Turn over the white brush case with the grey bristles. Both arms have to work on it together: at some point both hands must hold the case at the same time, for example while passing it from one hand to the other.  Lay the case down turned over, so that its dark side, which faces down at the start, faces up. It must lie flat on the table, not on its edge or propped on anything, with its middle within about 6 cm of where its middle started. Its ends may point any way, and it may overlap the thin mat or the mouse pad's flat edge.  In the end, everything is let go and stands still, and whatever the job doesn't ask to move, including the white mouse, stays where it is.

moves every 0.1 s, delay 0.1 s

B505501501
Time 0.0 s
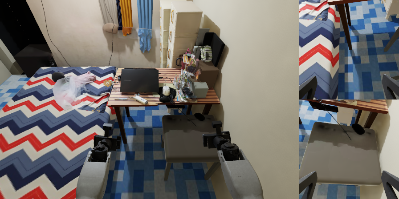C545 R588686364506560580599486503090e582658212 L444691363494564577599512498089e452658213 E500544

R503500499 L500502498 B509503500
R503500499 L500502498 B514504500
L500502499 B517506500
L501502499 B519507500
L500502498 B519507500
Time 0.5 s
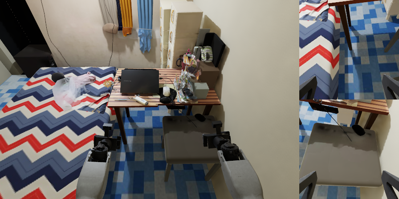C545 R588686364506560580599486503090e582658212 L444691363494564577599512498090e452658212 E500544

L500502499 B519507500
B519507500
B519507500
B519507500
B519507500
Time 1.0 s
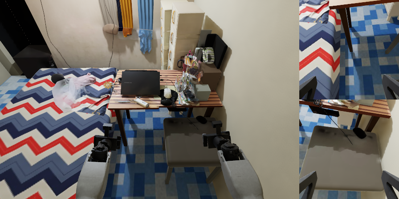C545 R588686364506559580599486503090e582658212 L444691363494564577599512498090e452658212 E500544

B519507500
B519507500
B519507500
B519507500
B519507500
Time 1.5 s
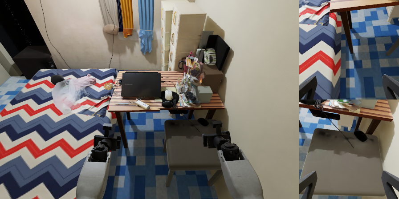C545 R588686364506559580599486503090e582658212 L444691363494564577599512498090e452658212 E500544

B519507500
B519507500
B518507500
B518507500
B518507500
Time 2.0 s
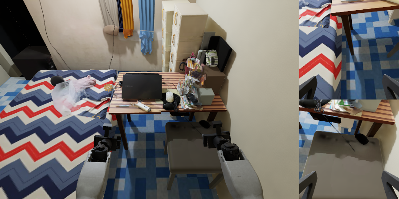C545 R588686364506559580599486503090e582658212 L444691363494564577599512498090e452658212 E500544

B519507500
B519507500
B519507500
B519507500
B519507500
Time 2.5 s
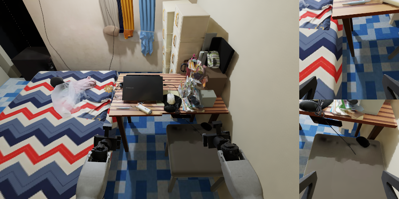C545 R588686364506560580599486503090e582658212 L444691363494564577599512498090e452658212 E500544

B519507500
B519507500
B519508500
B519508500
B519508500
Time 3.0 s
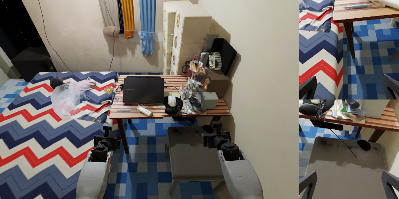C545 R588686364506560580599486503090e582658212 L444691363494564577599512498090e452658212 E500544

B519507500
B519507500
B519507500
B519507500
B519507500
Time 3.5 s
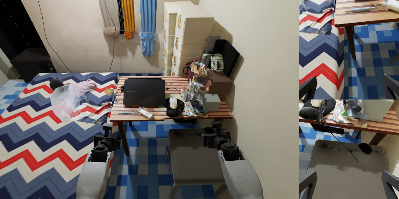C545 R588686364506560580599486503090e582658212 L444691363494564577599512498090e452658212 E500544

B519507500
B519507500
B519507500
B519507500
B519507500
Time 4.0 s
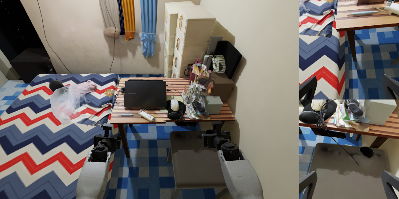C545 R588686364506560580599486503090e582658212 L444691363494564577599512498090e452658212 E500544

B519507500
B518507500
B518507500
B518507500
B519507500
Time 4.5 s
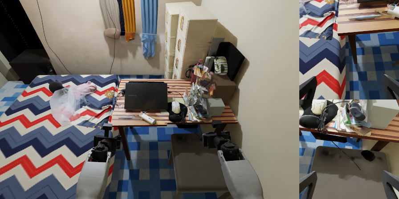C545 R588686364506560580599486503090e582658212 L444691363494564577599512498090e452658212 E500544

B519507500
B519507500
B519507500
B519507500
B519507500
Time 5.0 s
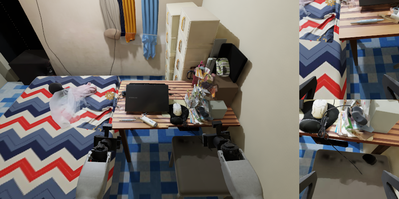C545 R588686364506560580599486503090e582658212 L444691363494564577599512498090e452658212 E500544

B519507500
B519507500
B519507500
B519507500
B519507500
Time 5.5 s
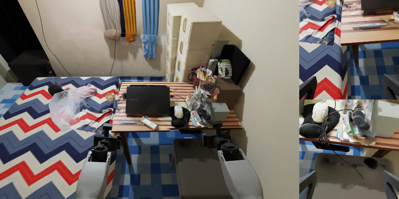C545 R588686364506560580599486503090e582658212 L444691363494564577599512498090e452658212 E500544

B519507500
B519507500
B519508500
B519508500
B519507500
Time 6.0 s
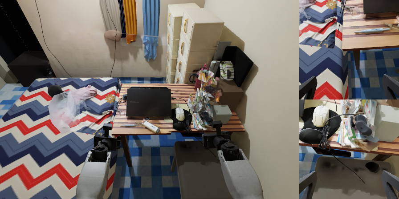C545 R588686364506560580599486503090e582658212 L444691363494564577599512498090e452658212 E500544

B519507500
B519507500
B519507500
B519507500
B519507500
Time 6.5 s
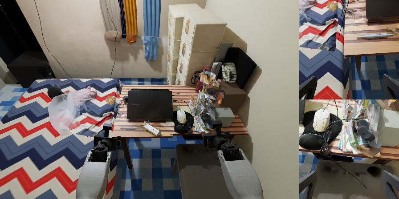C545 R588686364506560580599486503090e582658212 L444691363494564577599512498090e452658212 E500544

B519507500
B518507500
B518507500
B518507500
B519507500
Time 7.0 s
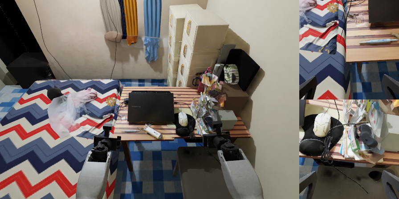C545 R588686364506560580599486503090e582658212 L444691363494564577599512498090e452658212 E500544

B519507500
B519507500
B519507500
B519507500
B519507500
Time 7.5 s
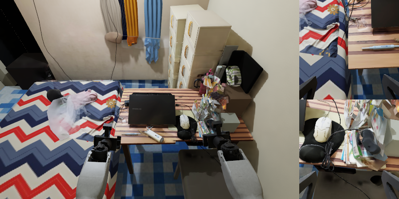C545 R588686364506560580599486503090e582658212 L444691363494564577599512498090e452658212 E500544

B519507500
B519507500
B519508500
B519508500
B519508500
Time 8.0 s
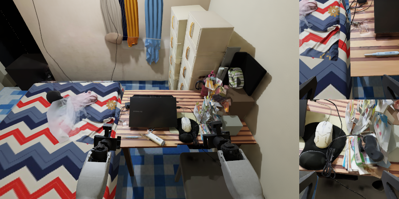C545 R588686364506560580599486503090e582658212 L444691363494564577599512498090e452658212 E500544

B519507500
B519507500
B519507500
B519507500
B519507500
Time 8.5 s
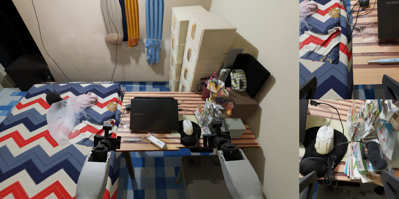C545 R588686364506560580599486503090e582658212 L444691363494564577599512498090e452658212 E500544

B519507500
B519507500
B519507501
B514506500
B509504500
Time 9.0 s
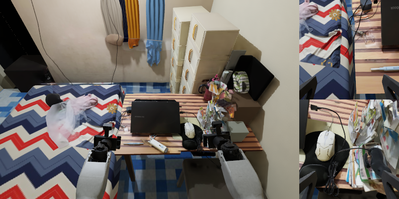C545 R588686364506560580599486503090e582658212 L444691363494564577599512498090e452658212 E500544

B505502500
hold
hold
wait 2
R487499498495495498500 L506498501502507497500
R474498495490490495500 L513497502504513494500
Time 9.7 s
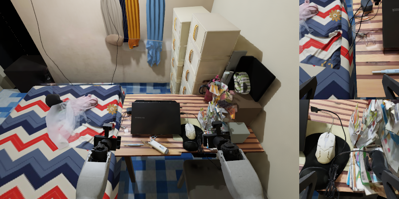C545 R588687364506561579599486504090e583658213 L445691363496564577599511497090e451658212 E500544

R465496497489487494495 L510496502505515495495
R468492502490488494495 L507498501504514496495
R482492503494492496500 L504500500502510497500
R480494504495493496500 L505500501503509497500
R474498503493492495500 L509498502504511496500
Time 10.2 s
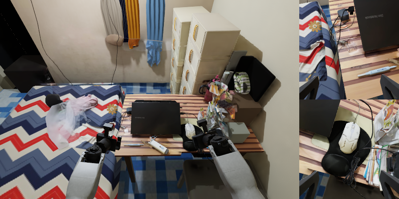C545 R572686362497573568595481525084e588657218 L451689364519558580597503475084e440657212 E500544

R470501501492492497500 L509499501503510496500
R460503501489492498495e401504515 L505498502503509497495
R447506499486489497495e407499520 L508497503503511496495
R446506500486489497500e422496523 L507497503503510496500
R444505502486488497500e434493526 L505497503503510497500
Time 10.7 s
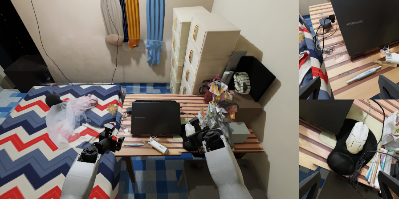C545 R564687362496580560590476538079e571658222 L456688364538551577591497458079e434655213 E500544

R443504504486487496500e447491528 L508497503504511496500
R450502505489489497500e463491526 L508498503503510496500
R456501508491490497494 L506498503503510496494
R461504507491490497494 L509497503504512496494
R473505506493492496500 L506497503504510497500
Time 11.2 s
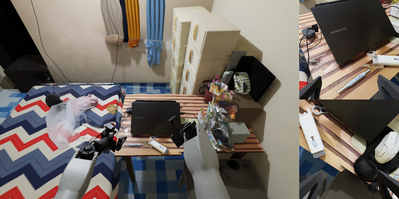C545 R540689363491590542579481558075e552655233 L461687365556543571580493441074e429653218 E500544

R475505507493492496500e490492522 L506496504504510496500
R469508506490490496500e490491527 L509496504504513495500
R473506505492492497500 L507498503503510496500
R472502508493491497500 L506496505503509496500
R477506507492491496500 L508495504504511496500
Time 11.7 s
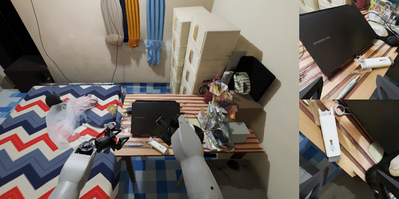C545 R527694364492596526569486571073e549651244 L466685365572534560566491426073e426651225 E500544

R481508505493492496500e490490521 L506498504503509497500
R489505507494493496500e490490518 L505496505503508497500
R489506505494493497500 L506497503503509496500
R485509501493493498500 L506498503503508497500
R489504503495494498500 L504497504502506497500
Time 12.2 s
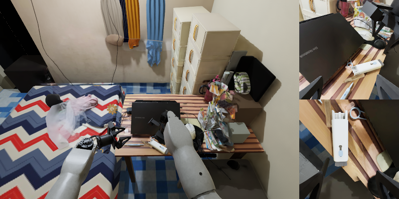C545 R520699365496599513558492581073e547647253 L470684366583526549553491415073e425650232 E500544

R494503504496495498500 L505497503502506497500
R497504503496495498500 L506498502502506498500
R498506502495495497500 L506498502502506498500
R497506501495494497500 L507497502502506497500
R497505503496494498500 L506498503502506497500
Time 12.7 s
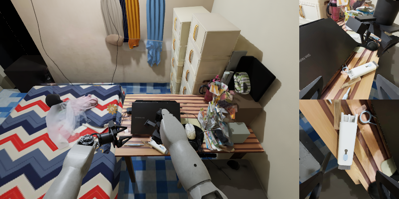C545 R517702366498600504550497587073e547644259 L472683366589521540543492410073e426649238 E500544

R499502503497497499500 L505498502502504498500
L503499502
hold
hold
hold
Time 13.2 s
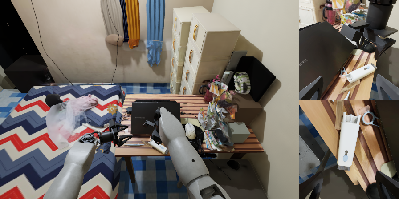C545 R516702366500600501547500588073e546643262 L474683367591518537539492408073e427648241 E500544

hold
R503514498500501499500
R506529496501504499500
R506532494500504500500
R502535490498504501500
R500537493499504501500
R499532496500504501500
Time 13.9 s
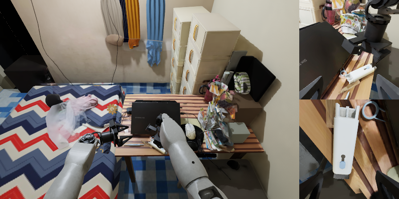C545 R520715366501600502551498586073e545643261 L474683367591518537538492408073e427648241 E500544

R498525496
R497522498e501497506
R497517499e503497507
R501512501
R503505502500500499460
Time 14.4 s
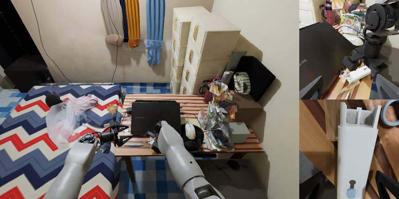C545 R517727363499600500553500585073e543642262 L474683367591518537538492408073e427648241 E500544

R500500502500500500460
R500499501500500500460
R500500501500500500462
R500500501500500500463
R500500501500500500463
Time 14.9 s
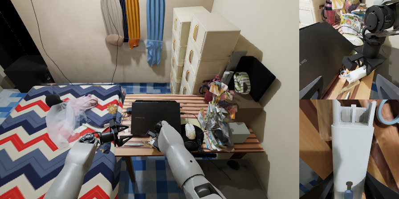C545 R518728364500600501554499584039e543641263 L474683367591518537538492408073e427648241 E500544

R499491500502498508490 L500500500500502499500
R498483500505496515490 L500500499501505498500
R502480501506495517490 L499499501502505498500
R506485498505495516490e525515483 L499498502502505498500
R503485498504495517490e526512487 L503498502502506497500
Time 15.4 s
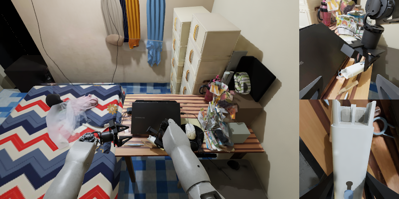C545 R516720366480598507548504588039e546645258 L474683366594515531533493406073e427647245 E500544

R505483500505495517490 L507499502502506497500
R505483502505496517490 L513499504502506497500
R500483502505495517490 L515499504502506497500
R498484501505495517490e520505496 L516498504501505497500
R497484502505495518490e522504498 L515498504501505498500
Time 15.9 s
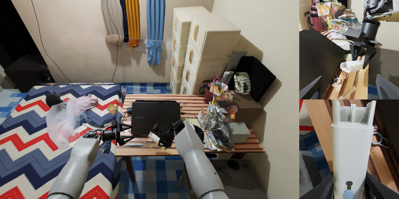C545 R516713366453588511539509592039e554649253 L478683367597511522523495403073e431646251 E500544

R504486503505495516490 L515499503502506498500
R506488505505496516490 L515499504502506497500
R499487503505495517490 L515498505502505497500
R496488502505495517490e512498506 L516497505502505497500
R495487503505495518490e513497509 L516498503502506497500
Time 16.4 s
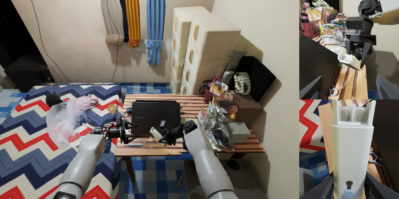C545 R515704367425565513526511596039e560649254 L486683368599506512513497401073e437644260 E500544

R497487505505494517490 L515498504502506497500
R502488509505495516490 L515498504502506498500e506490520
R499487509505495517490 L516498505502505498500e506489520
R495487508505495518490 L513498505501505498500
R495488508505495518490e504487524 L510498506501503498500
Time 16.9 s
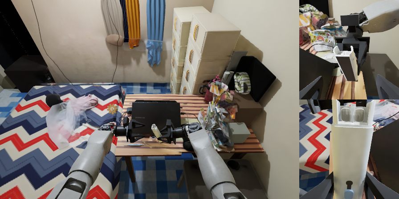C545 R513698369408538509513508599039e563646260 L494683369600501502502499400073e442640268 E500544

R494491506504496516490e505486525 L512498505
R499495504504496513490 L514499502
R502498504503497510490 L511500501
R500498503501499506490 L505501500e495497502
R499497503502499506490 L503501501e493497502
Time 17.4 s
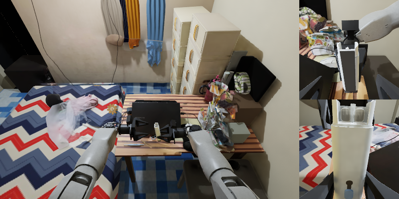C545 R512696370401515504505503600039e564640270 L499682370600499500500500400073e446638272 E500544

R499496502503498509490 L501500502
R498498501502497509490e502478528 L500499505
R498495504502498509490e501469537 L503499503
R501496504502499505490 L502501501
R500494506
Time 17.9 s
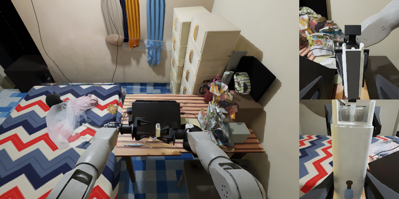C545 R511696370400501500500500600039e563632281 L502682371600499500500500400073e445638273 E500544

R499496504
R500500500
hold
hold
hold
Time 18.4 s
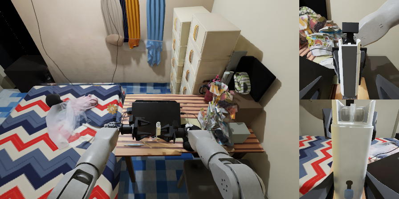C545 R512694371400500500500499600039e563630284 L502682371600499500500500400073e445638273 E500544

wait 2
L512501500
L524502501
L530502500
L530502500
L520501501
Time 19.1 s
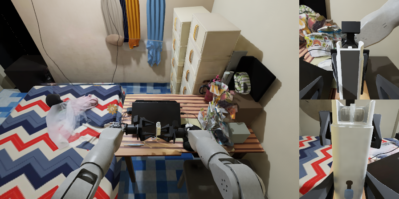C545 R512694371400500501501499600039e563630284 L509684371600500500500500400073e448638273 E500544

L512500501
L505499501500500501460
L501499500500500501460
L500499500500500500460
L499499501500499499462
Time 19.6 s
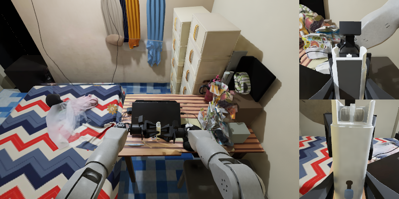C545 R512694371400500501501499600039e563630284 L515684371600501499499501400038e451638274 E500544

L498499501500500500463
L499499500500500500463
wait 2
R500501500500500500533
R500500500500500500533
R500500500499500500530
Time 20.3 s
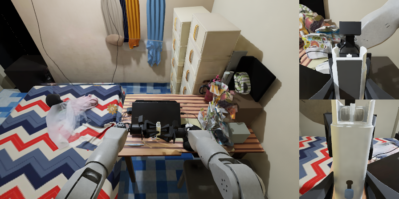C545 R512694371400500501501499600051e563630284 L515684371600501499499501400038e451638274 E500544

R500500500500500500510
hold
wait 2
R512500499 L501501500500501508490
R524500498 L500503500501501516490
R531499496 L498503498503503520490
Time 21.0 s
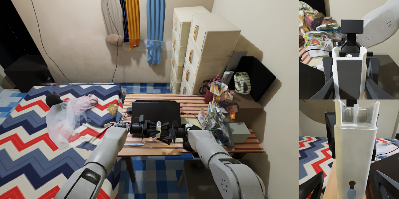C545 R512694371400500500500499600070e563630284 L515684372600504500500500400038e450638273 E500544

R537501493 L495503499503502519490
R537501489e527521475 L497504500502502519490
R534501486e528521473 L502505499502502519490
R536501482 L505505500502502519490
R537499482 L506504501503503519490e487491507
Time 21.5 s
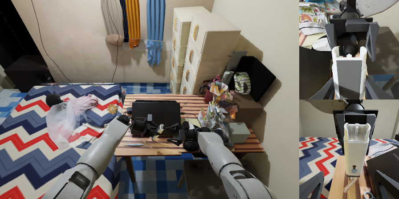C545 R527692367400499500500499600070e573638273 L516688370591541497495503400038e440638271 E500544

R534497478 L507505501503503519490e491491509
R532497476 L505505503503502519490
R521500483e527509478 L503501504502500511490
R521499483e532507478 L504503502502501511490
R528497479 L506509501502501515490
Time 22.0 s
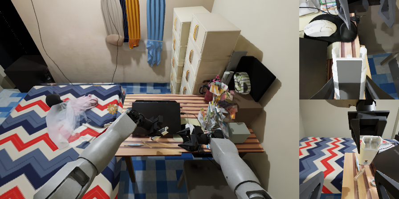C545 R540690358400498500500499600070e584646260 L520692370576565496491504401038e437635274 E500544

R527493485 L506508499502502513490
R524498480 L508503502502502511490
R523496475e534503472 L509506502502502513490
R518495476e536500474 L508506502502501512490
R520498477e535498477 L512507502502501513490
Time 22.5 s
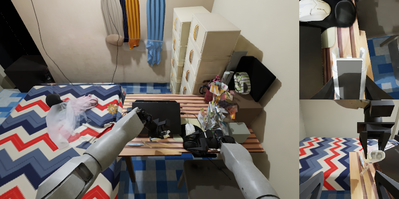C545 R550686349400498500500499600070e595649249 L522698369558581496487504401038e440632278 E500544

R528496481 L510513501502502517490
R517498488 L512516502502503519490
R505501494 L514515502502502519490
R497501498e515494501 L513517502503502519490
R497500500e517492503 L512518501502502519490
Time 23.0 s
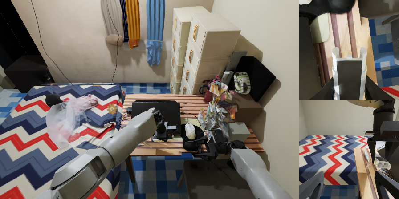C545 R558686343400499501501500600070e606648241 L526706368531595498483503402038e449630283 E500544

R502499500 L510521501502502519490
R508496504 L508521502502502518490
L507512502501501511490
R496503498e514493503 L506509502500500505490
R496501499e516492504 L501511503500500503490
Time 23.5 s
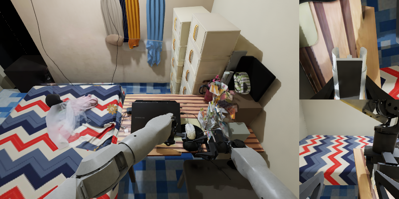C545 R558685343400500501501499600070e610646242 L531717367505600500479501402038e464627287 E500544

L497514503
R507497504 L499513501
R502500501 L502510500501500502490
R497502498e511494503 L503508499
R497501498e512493503 L502507499
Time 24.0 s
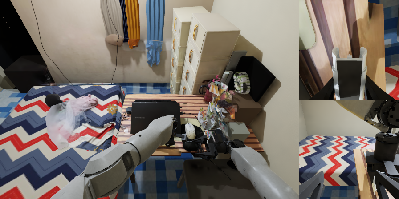C545 R558685343400499501501499600070e613644242 L530722369502600500480501402038e469627287 E500544

L500508500
R503498503 L499509500500501502490
R501500501 L500506499
R498501498 L502502499
R497501498e507496502
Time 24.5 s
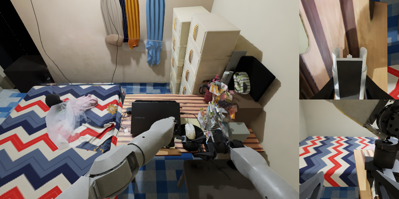C545 R557685343400499501501499600070e615643243 L530725368500600500480500402038e473627287 E500544

Re506496502
R502500500
R502498502
hold
R498501499
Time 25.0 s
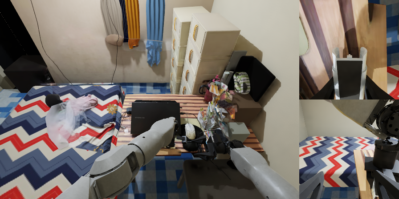C545 R557685343400499501501500600070e617642243 L530725368500600500479500402038e473627287 E500544

R499501499
hold
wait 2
L500503501
L500506500
L501506499
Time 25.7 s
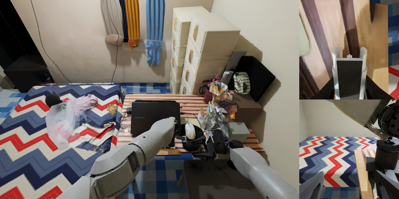C545 R557686342400499500500500600070e617642243 L530726368500600501479501402038e474626287 E500544

L501506499
L501508499
L500507498
L500507498
L499509497
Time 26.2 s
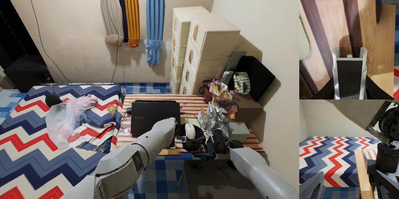C545 R557685342400499500500500600070e617642243 L531727369500600501479501402038e477626287 E500544

L500500500
L500500500
L498501499
L499502499
L499502498500500500533
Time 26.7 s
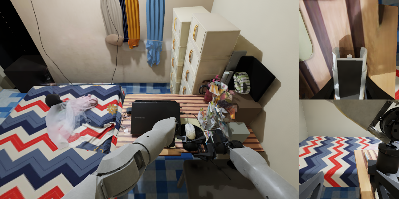C545 R557685343400499500500500600070e617642243 L531727370500600501479501402038e478625287 E500544

L499502497500500500533
L498502498499499500530
L498502498499499500510
L498502499
hold
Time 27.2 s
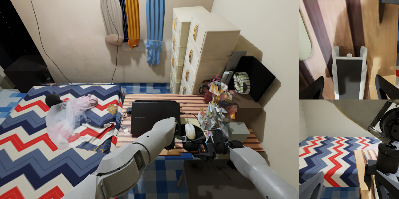C545 R557685343400499500500500600070e617642243 L531728370500600501479501402070e477625287 E500544

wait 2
L500480499
L500460500
L497445498
L492441498
L492463500
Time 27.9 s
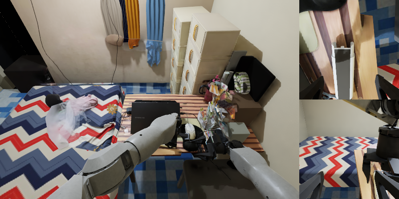C545 R557685343400499500500500600070e617642243 L533713366501600500479500402070e467626288 E500544

L495487502
L498501501
L500502499
hold
hold
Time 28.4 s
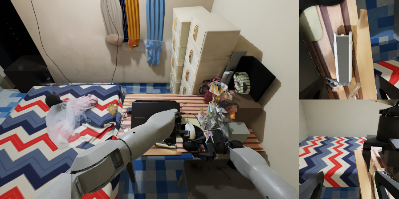C545 R557685343400499500500500600070e617642243 L531707366500600500479500402070e459624290 E500544

hold
hold
hold
hold
hold
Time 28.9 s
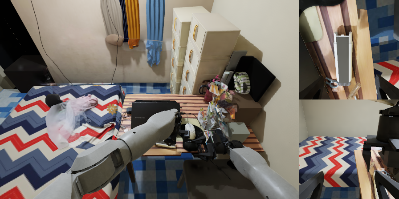C545 R557685343400499500500500600070e617642243 L531707366500600500479500402070e459624290 E500544

hold
hold
hold
hold
hold
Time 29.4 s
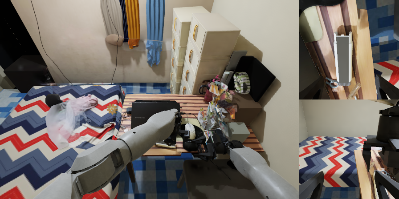C545 R557685343400499500500500600070e617642243 L531707366500600500479500402070e459624290 E500544

hold
hold
hold
hold
hold
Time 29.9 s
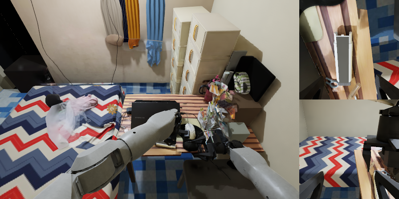C545 R557685343400499500500500600070e617642243 L531707366500600500479500402070e460624290 E500544

done
